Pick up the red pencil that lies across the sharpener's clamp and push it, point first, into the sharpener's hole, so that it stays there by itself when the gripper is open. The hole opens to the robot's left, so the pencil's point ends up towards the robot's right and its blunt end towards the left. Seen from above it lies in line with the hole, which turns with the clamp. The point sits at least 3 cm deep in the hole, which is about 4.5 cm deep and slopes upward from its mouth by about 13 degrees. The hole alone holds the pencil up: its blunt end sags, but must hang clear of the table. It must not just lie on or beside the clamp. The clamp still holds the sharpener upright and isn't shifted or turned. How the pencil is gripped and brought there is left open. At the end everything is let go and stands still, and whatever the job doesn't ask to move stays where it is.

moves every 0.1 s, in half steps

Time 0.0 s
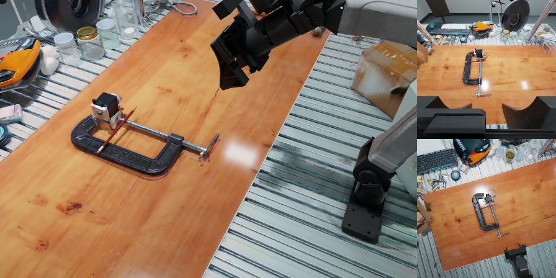C548 R508625407434566536548500588073

R497500500
R490502501496504501500
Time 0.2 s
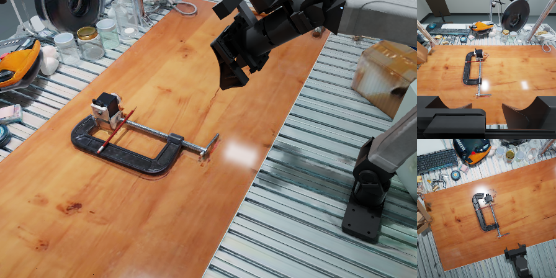C548 R508625407434566536548500588073

R479504504490510504500
R465510507483516505500
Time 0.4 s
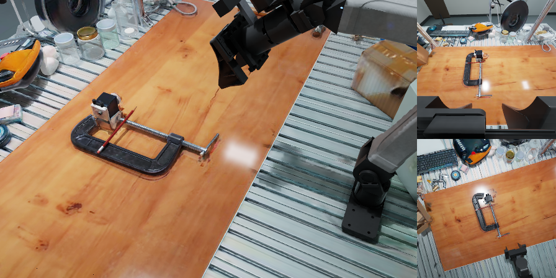C548 R507624407434565536550502587073

R448518509476522507500
R435528510472528508500
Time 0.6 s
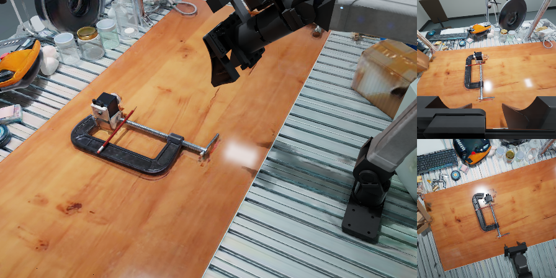C548 R503625408434566536554508584073

R425534509466532511500
R415536507463538514500
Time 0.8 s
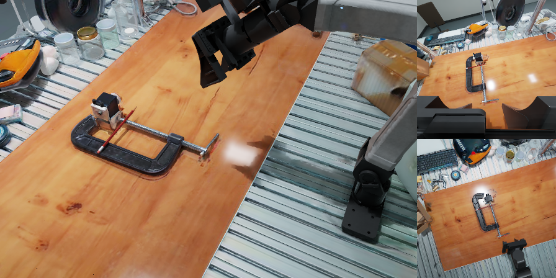C548 R498628409435568536560516579073

R407538510459542515500
R397542511456546518500
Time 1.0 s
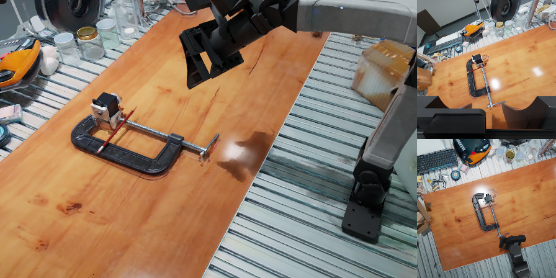C548 R491630409436569535566525571073

R392548513454550519500
R391554511453552521500
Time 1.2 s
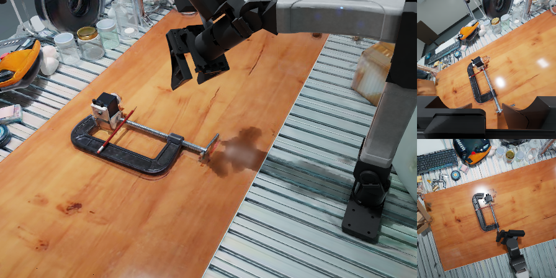C548 R483634411438570535573535559073

R388560511452554519500
R388564511453556521500
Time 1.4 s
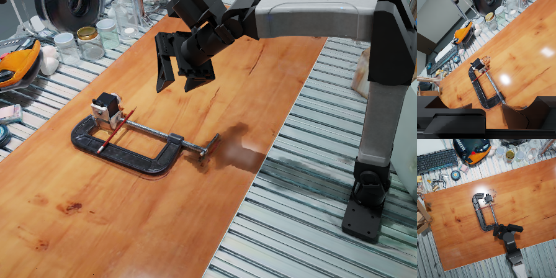C548 R474638412439571535577545545073

R388570511453556521500
R395576510454556519500
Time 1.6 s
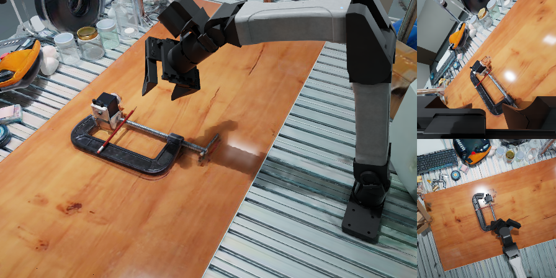C548 R466643412440572535580552529073

R399578511454556519500
R405578512457554519500
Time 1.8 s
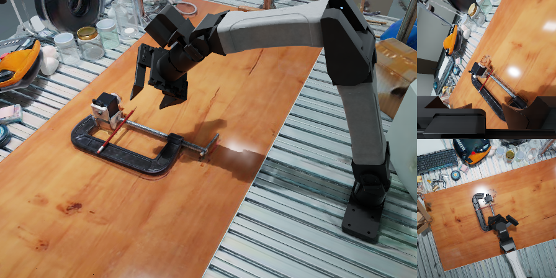C548 R458649413441573535580558513073

R412578510462552518500
R422576509464548515500
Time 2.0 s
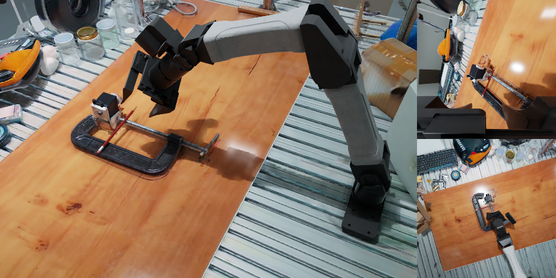C548 R452654414443574535578562498073

R432574508469544514500
R443568505472538511500
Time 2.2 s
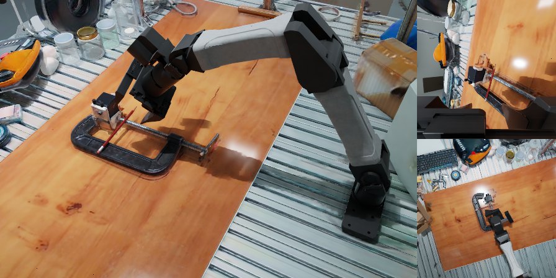C548 R447659415443574535575564485073

R455562505476532510500
R465554504482526507500
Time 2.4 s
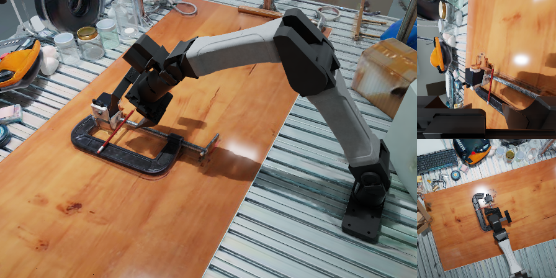C548 R443662415444575535572565476073

R477542503487518504500
R486534500493512501500
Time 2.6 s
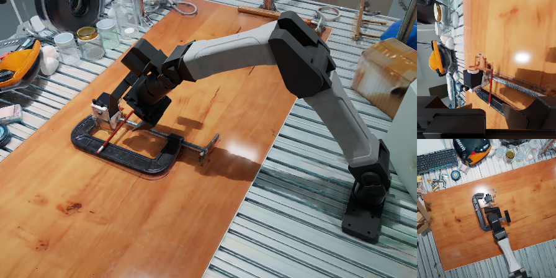C548 R442663415444575536570566471073

R493528498494508500500
R494528497497504497500
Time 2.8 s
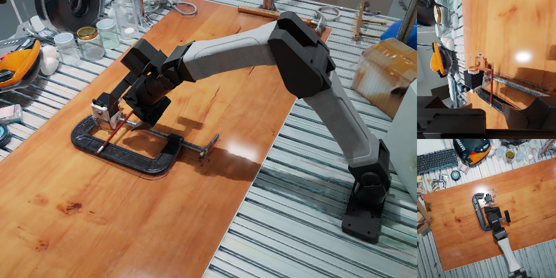C548 R442663416444574536568566470073

R497530497
R499530496
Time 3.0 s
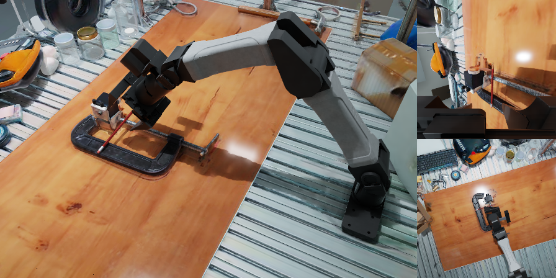C548 R441664416444574536568566469073

R499530496
R501524496
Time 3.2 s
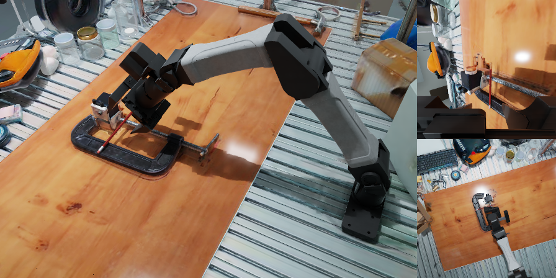C548 R441666415445575536569565469073

R501512499
hold
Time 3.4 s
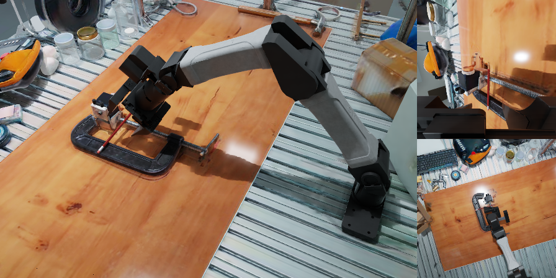C548 R441667415446576536569565469073

hold
hold
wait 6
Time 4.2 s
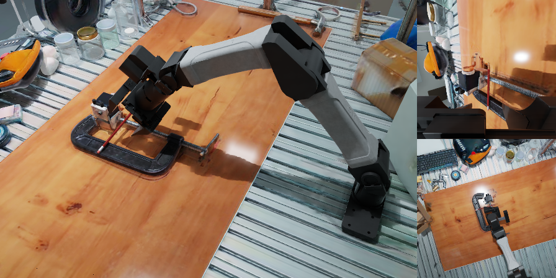C548 R441667415446576536569565469073

R490518501496500496460
R482534501496500493460
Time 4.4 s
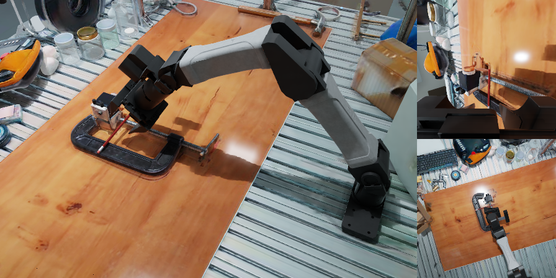C548 R440667416445576536569565469048

R480544500494500491472
R490556498493500487494
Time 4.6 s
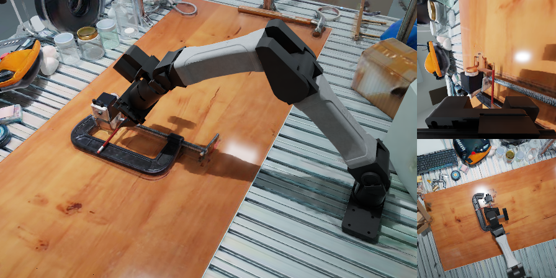C548 R437669417446576536569565468027

R494556497492498486510
R493546498493498490500
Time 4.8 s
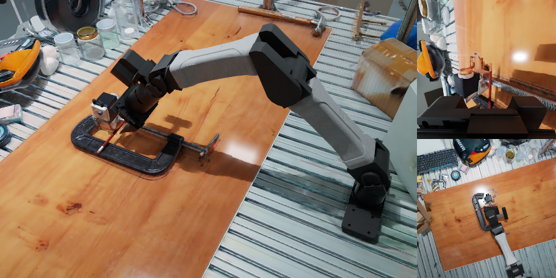C548 R436672417448578535571562467032

R496536499494498491500
R500528497494498494500
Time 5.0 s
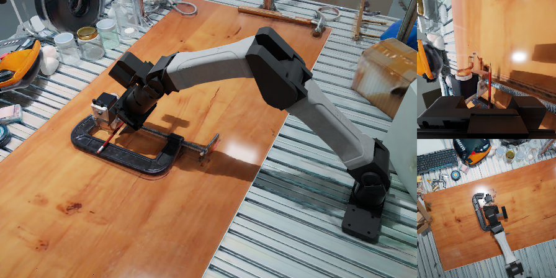C548 R435674417449578535572562467032

R499526499494498494500
R497526500496498496500
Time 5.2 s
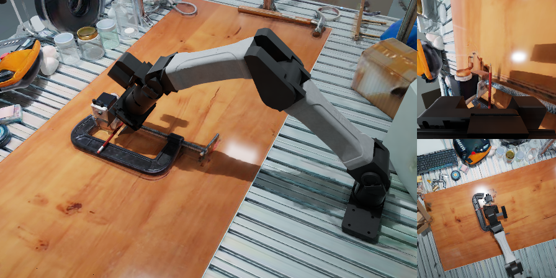C548 R435674418449579535572561467032

R494528503496500496500
R496532504496500496500
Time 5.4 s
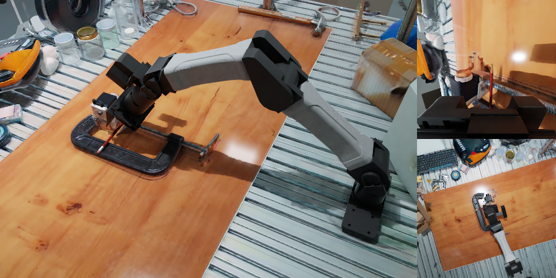C548 R434675418449578535572562467032

R500528503496500496500
R503524500496498496500
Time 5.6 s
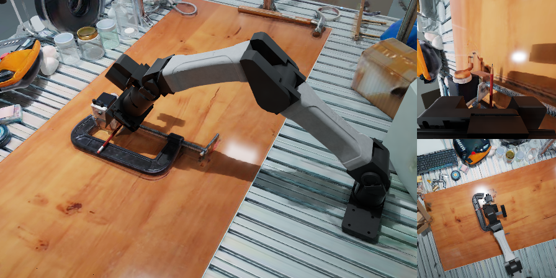C548 R433676418449579535572561467032

R506520497496498496500
R504516499
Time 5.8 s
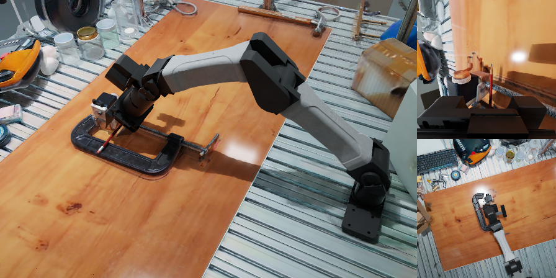C548 R433676418449579535572561467032

R504516499
R504516499
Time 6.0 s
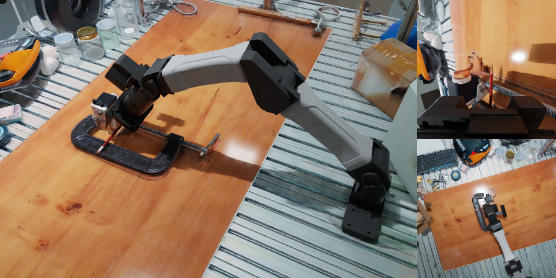C548 R433676418449579534572561467032

R504516496
R504514496
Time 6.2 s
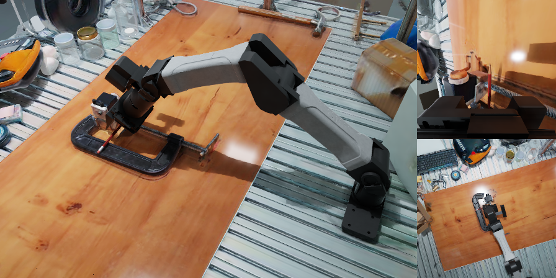C548 R433678418450580533573560467032

R504508499
hold
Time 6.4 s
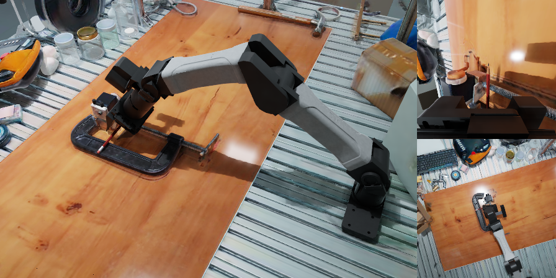C548 R433678417450580533573560467032

hold
hold
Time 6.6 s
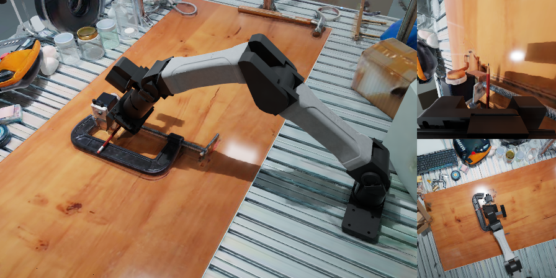C548 R433678417450580533573560467032

R501500501500500500469
R501502501500500500469
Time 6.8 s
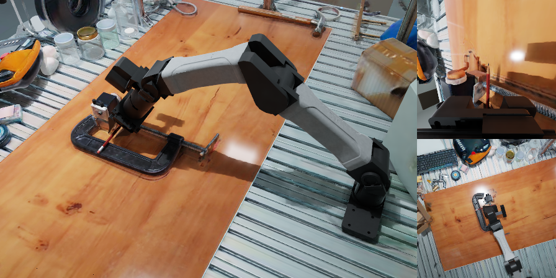C548 R433678417450580533573560467011

R501500501500500500483
hold
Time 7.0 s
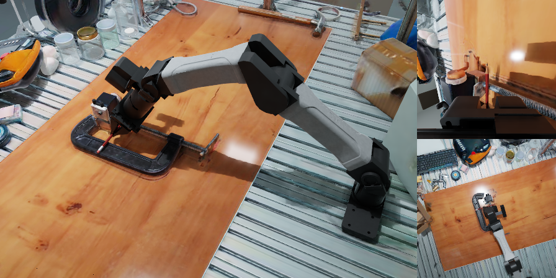C548 R433678417450580532573560467004

hold
hold
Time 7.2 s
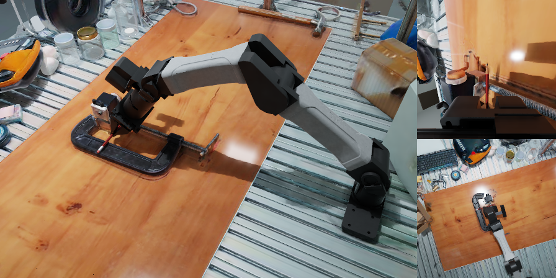C548 R433678417450580533573560467004

R497466503503500506496
R493432504506500511496
R489430486507498513496
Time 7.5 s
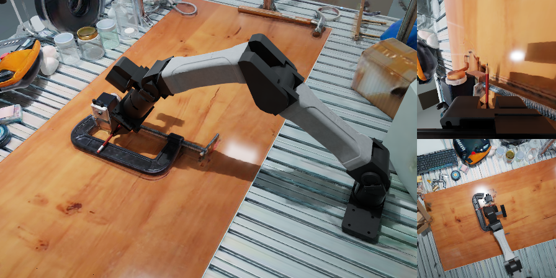C548 R433678417450580533573560467004

R483430466508496514496
R472428440511492520496
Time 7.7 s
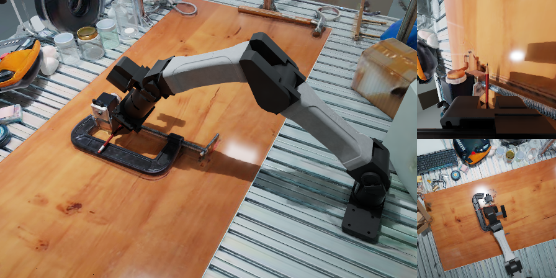C548 R434678416449580532573560467004

R460426419514490523496
R456428417512490524496
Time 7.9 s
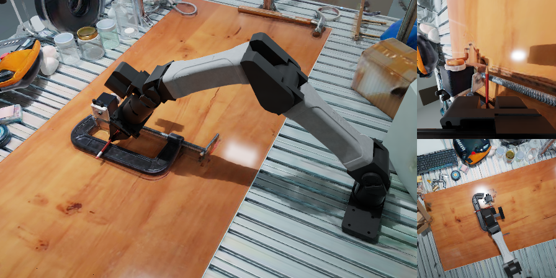C548 R433677410447579532573561471004

R452426416514490526496
R451428424514492526496
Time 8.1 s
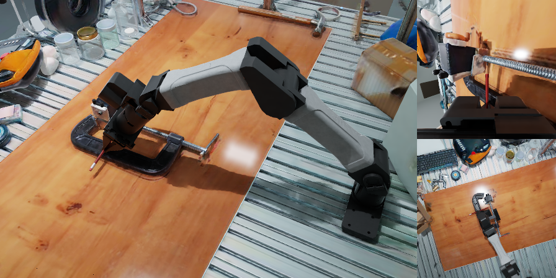C548 R430677402444577531573564475004

R453428434514496526496
R444430451512496527496
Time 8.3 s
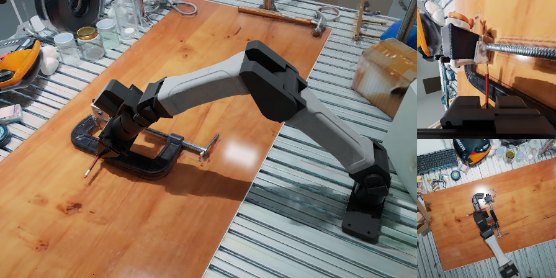C548 R427676397441574531572566479004

R441436462512496527496
R445442478511496523496
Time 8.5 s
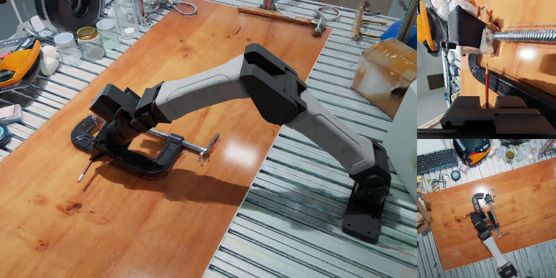C548 R424674393437571531570569481004

R443452496510498521496
R448468506508498517496
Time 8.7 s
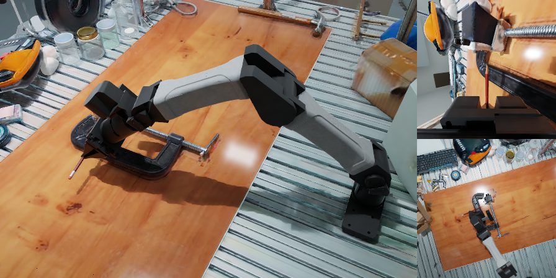C548 R420670393433567532566573483004

R456488507508498511496
R467498504507498507496
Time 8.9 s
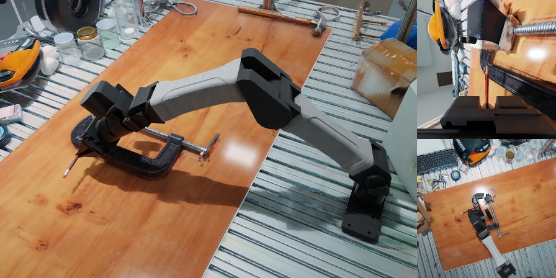C548 R418670394432566532565575484004

R477496505507498507496
R481490510507498507496
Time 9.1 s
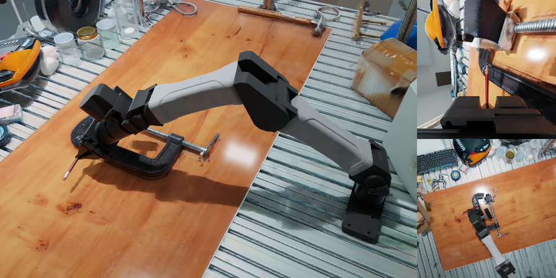C548 R417672394432566532565574485004

R481482512506496509496
R481482518506496509496
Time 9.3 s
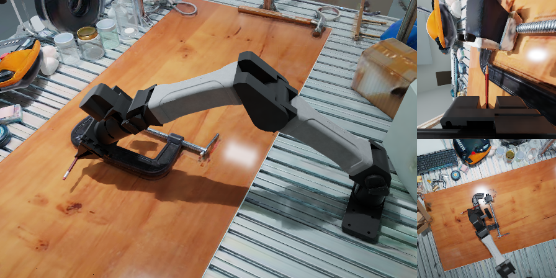C548 R417672394431565532565575486004

R483484520506498509496
R484484515503498509496
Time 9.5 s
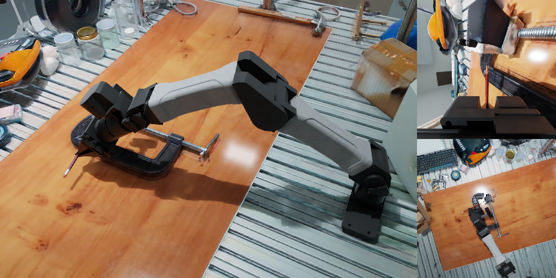C548 R417672396431565533565575487004

R486484505503498509496
R484484498503498509496
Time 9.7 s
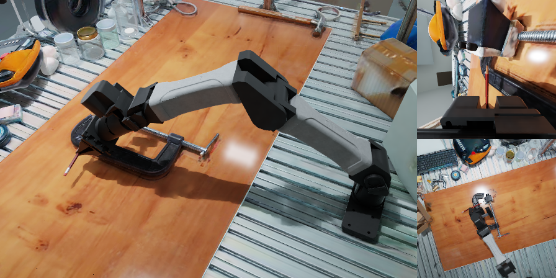C548 R417672397431565533564575487004

R486484497503498509496
R486486497503498506496
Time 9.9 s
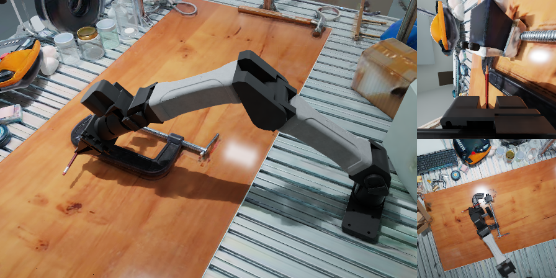C548 R416671397430563533563576487004

R489490497
R492492497
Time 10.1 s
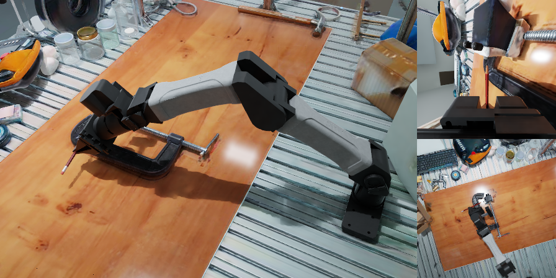C548 R415671397429563533563577488004

R497494497
R499496499
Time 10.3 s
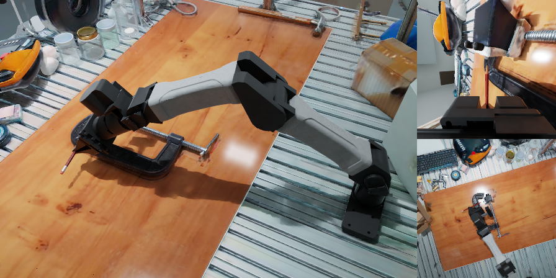C548 R415670397429562533562577488004

hold
R500498503503504500496
R501500507507506499496
R503500511507508499496
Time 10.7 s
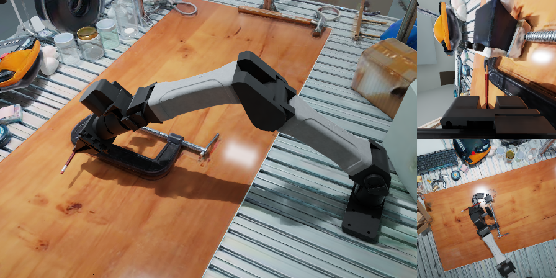C548 R415670398429562534562577488004

R503500514507508499496
R504500516507508499496
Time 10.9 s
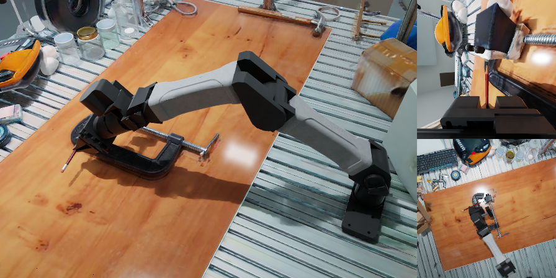C548 R415670399430562536562577488004

R505502517507506499496
R505502517506506497496
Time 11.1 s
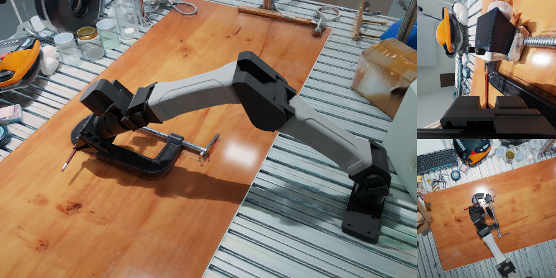C548 R415670399430561537562578489004

R507502518506506497496
R507502521506508497496
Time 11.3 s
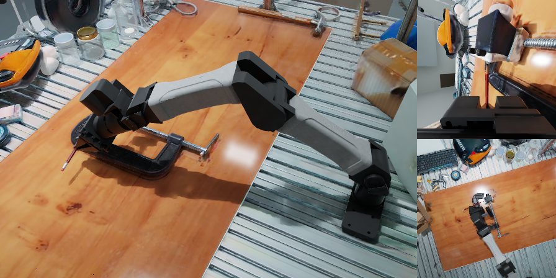C548 R415670400430561538562578489004

R507502521506508497496
R507502524506508497496
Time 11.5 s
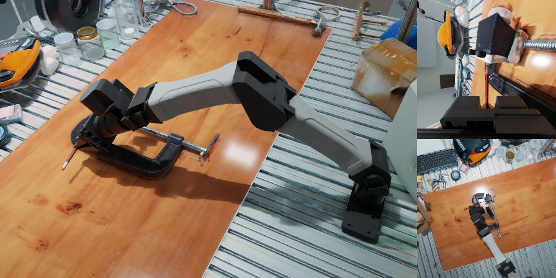C548 R415670400431561539562577489004

R508502526506508497496
R510502530506508497496
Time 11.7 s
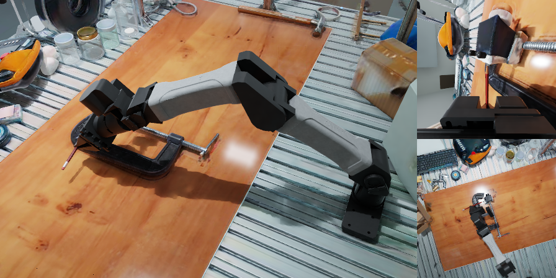C548 R415670401431561540562577490004

R510502530506508497496
R509500535506510497496
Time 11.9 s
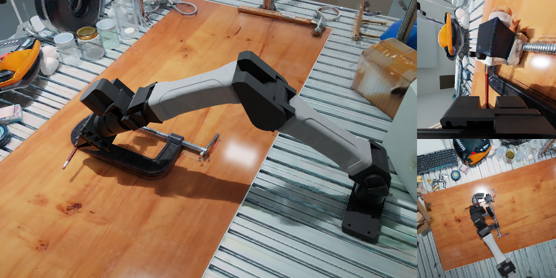C548 R416670401432561540563577490004

R511500537507510499496
R511500540509512497496
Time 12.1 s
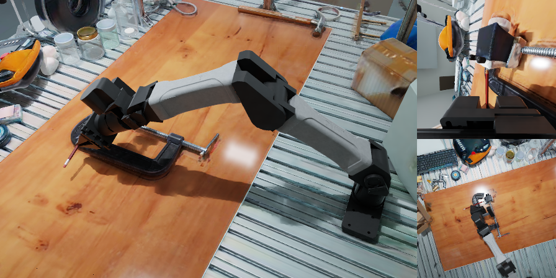C548 R416670403432561542563577490004

R509500533507510499496
R511498534507510499496
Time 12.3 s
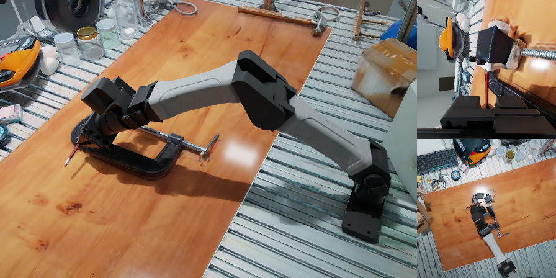C548 R416670403433560542563577490004

R511498537507510499496
R512498544509512497496
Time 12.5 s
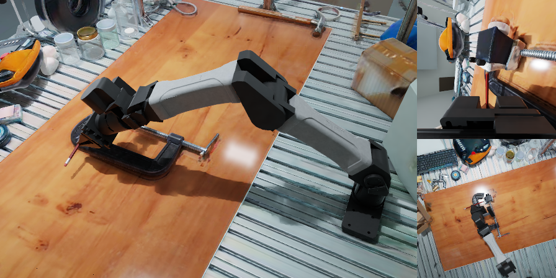C548 R416670404433560543563577490004

R512498541509512497496
R512496544509514497496
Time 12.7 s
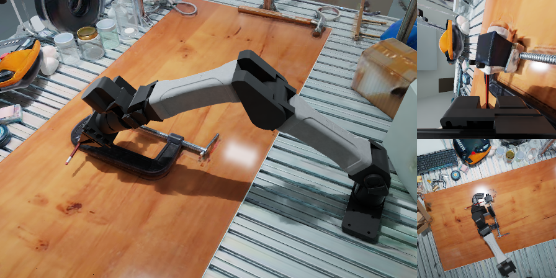C548 R417671405434560544563577490004

R512494544510514499496
R512492547510514499496
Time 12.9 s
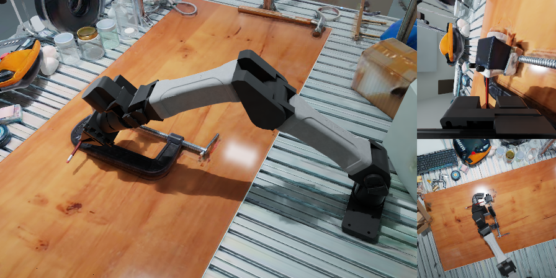C548 R417671407435560547563577490004

R511494540508512500496
R508494531506510500496
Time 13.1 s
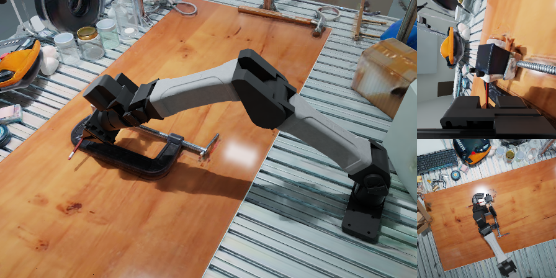C548 R418671409436559549563577490004

R505494523504506501496
R507494521504506501496
R507494521503506500496
R507494521503506500496
R505494520503506500496
R505494520503506500496
R505494520503506500496
R504494518503506500496
R505496517503506500496
R505496517503506500496
R504496516503506500496
R504496516
R504496516
R504496513
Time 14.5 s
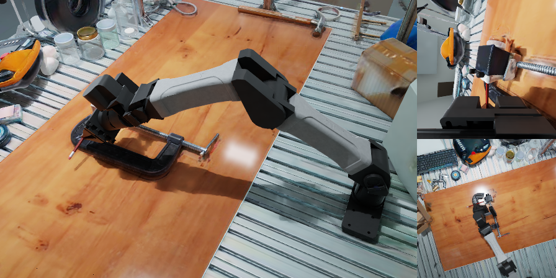C548 R418671409436559549563577490004

R504496513
R500500500500500500496
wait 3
R500500500500500500539
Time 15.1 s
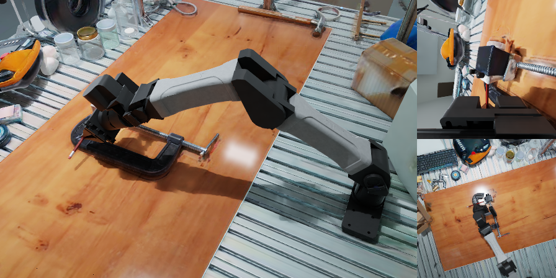C548 R418671410437559550563577489007

R500500500500500500539
R500500497500498500533
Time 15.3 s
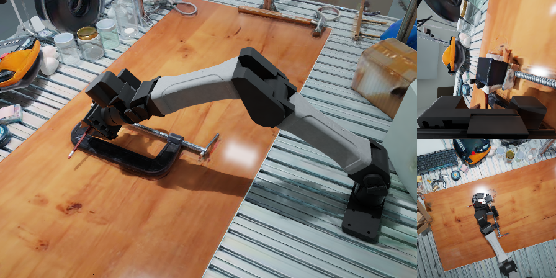C548 R420670417440557556563577488038

R491504465494488500511
R481504438492482500500
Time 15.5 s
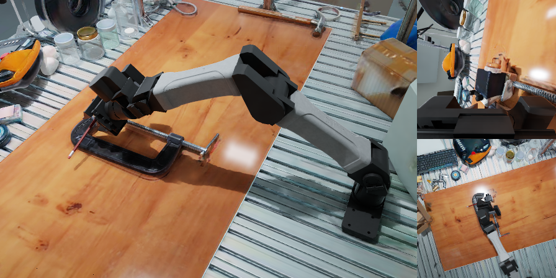C548 R421670419442557558562577487043

R478504429492480500500
R484504440492482500500
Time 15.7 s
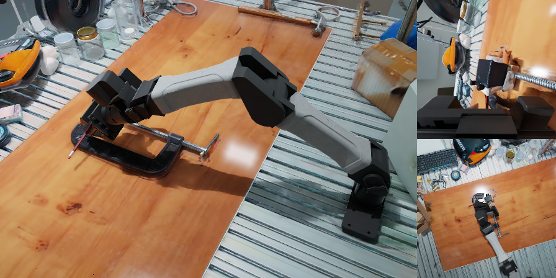C548 R419670413439558554563577489042

R492504466494488500500
R501504496
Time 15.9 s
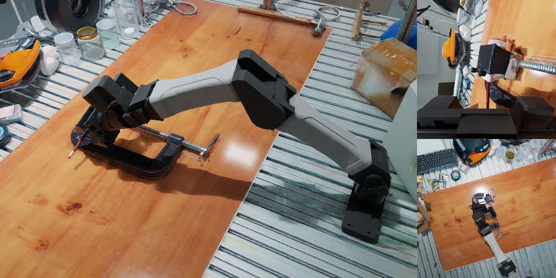C548 R417670409436558550563577490042

R526470495499500501500
R547438482500502503500
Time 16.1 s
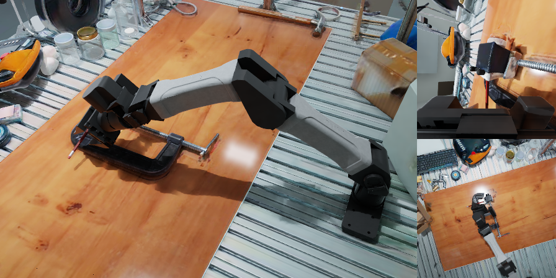C548 R419671408437560549564576490042

R563420470
R558396463503504511500
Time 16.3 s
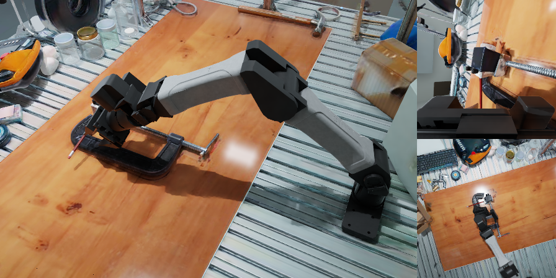C548 R425668406438562548566574490042

R550390462503504514500
R544406460503504514500
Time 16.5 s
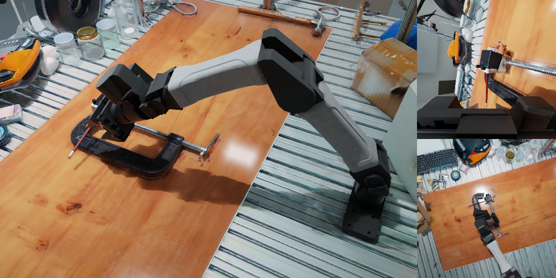C548 R429659403436559548564576491042

R527442473501506510500
R519474490503506506500
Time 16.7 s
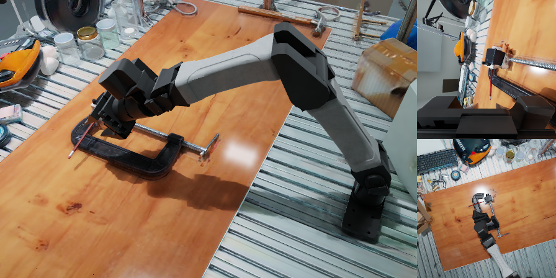C548 R430654400434558548562578491042

R510494502501508501500
R511502506500508500500
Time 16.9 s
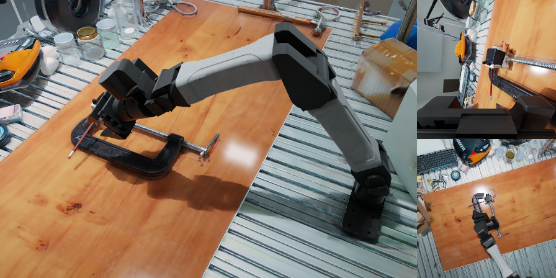C548 R431654400434557549562578491042

R510498504501508501500
R510498504501506501500
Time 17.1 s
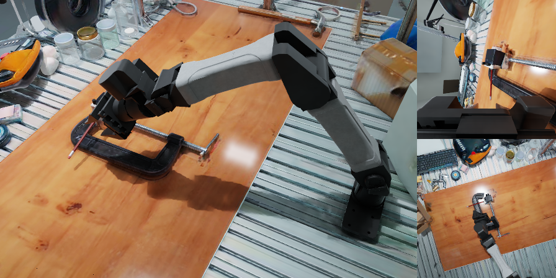C548 R431655400435558549562578490042

R508496503
R503488500
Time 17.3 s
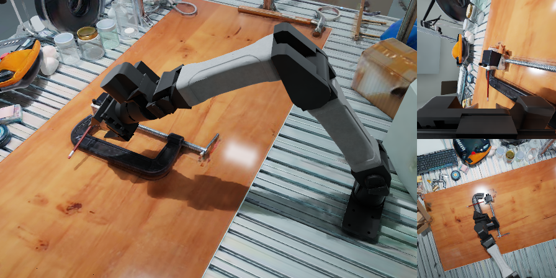C548 R432656401436558550563577490042

R497480500
R496480499
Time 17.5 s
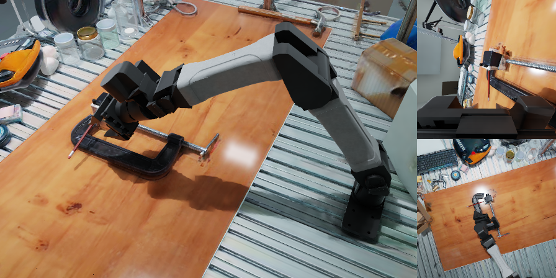C548 R432655401436557551562578490042

R496486499
hold
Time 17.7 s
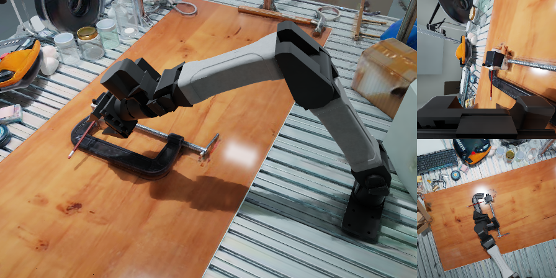C548 R432653400435556551560579490042

R500504500
R500506500
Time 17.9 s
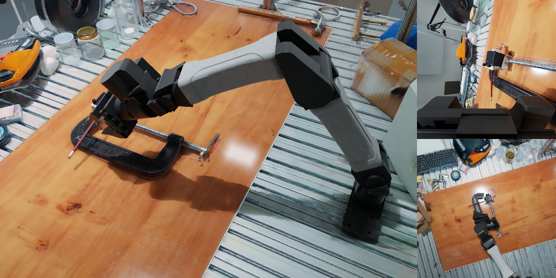C548 R432653400435556551560579490042

R500506500
R500506500
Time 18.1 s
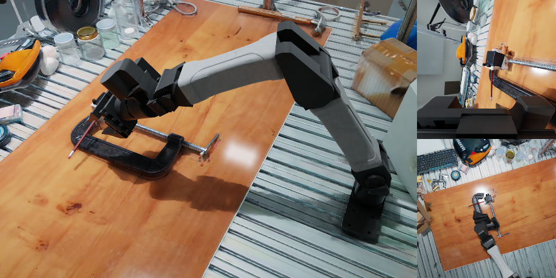C548 R432653400435556551560579490042

R500506500
R500506500
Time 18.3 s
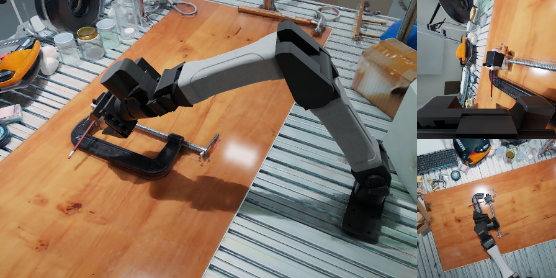C548 R432653400435556551560579490042

R500506500
R500506500
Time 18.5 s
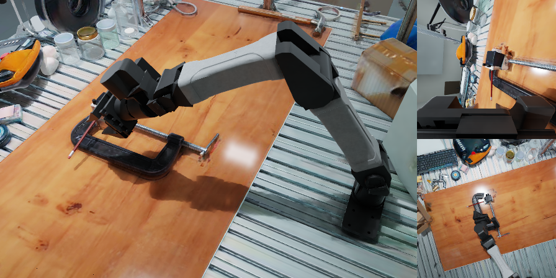C548 R432653400435556551560579490042

R501506499
R500506500
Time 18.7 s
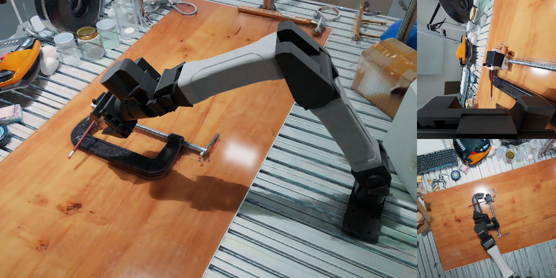C548 R432653400435556551560579490042

R500506500
R500506500
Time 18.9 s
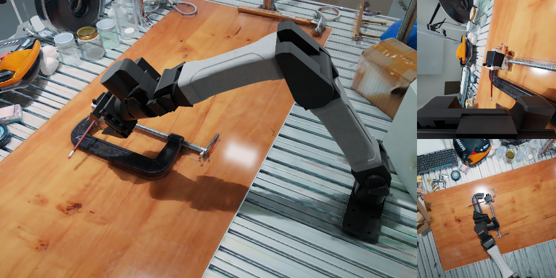C548 R432653400435556551560579490042

R500504500
R501504499
R500506500
R500504500
R500504500
R500504500
R500504500
R500504500
R500504500
R500504500
R500504500
done
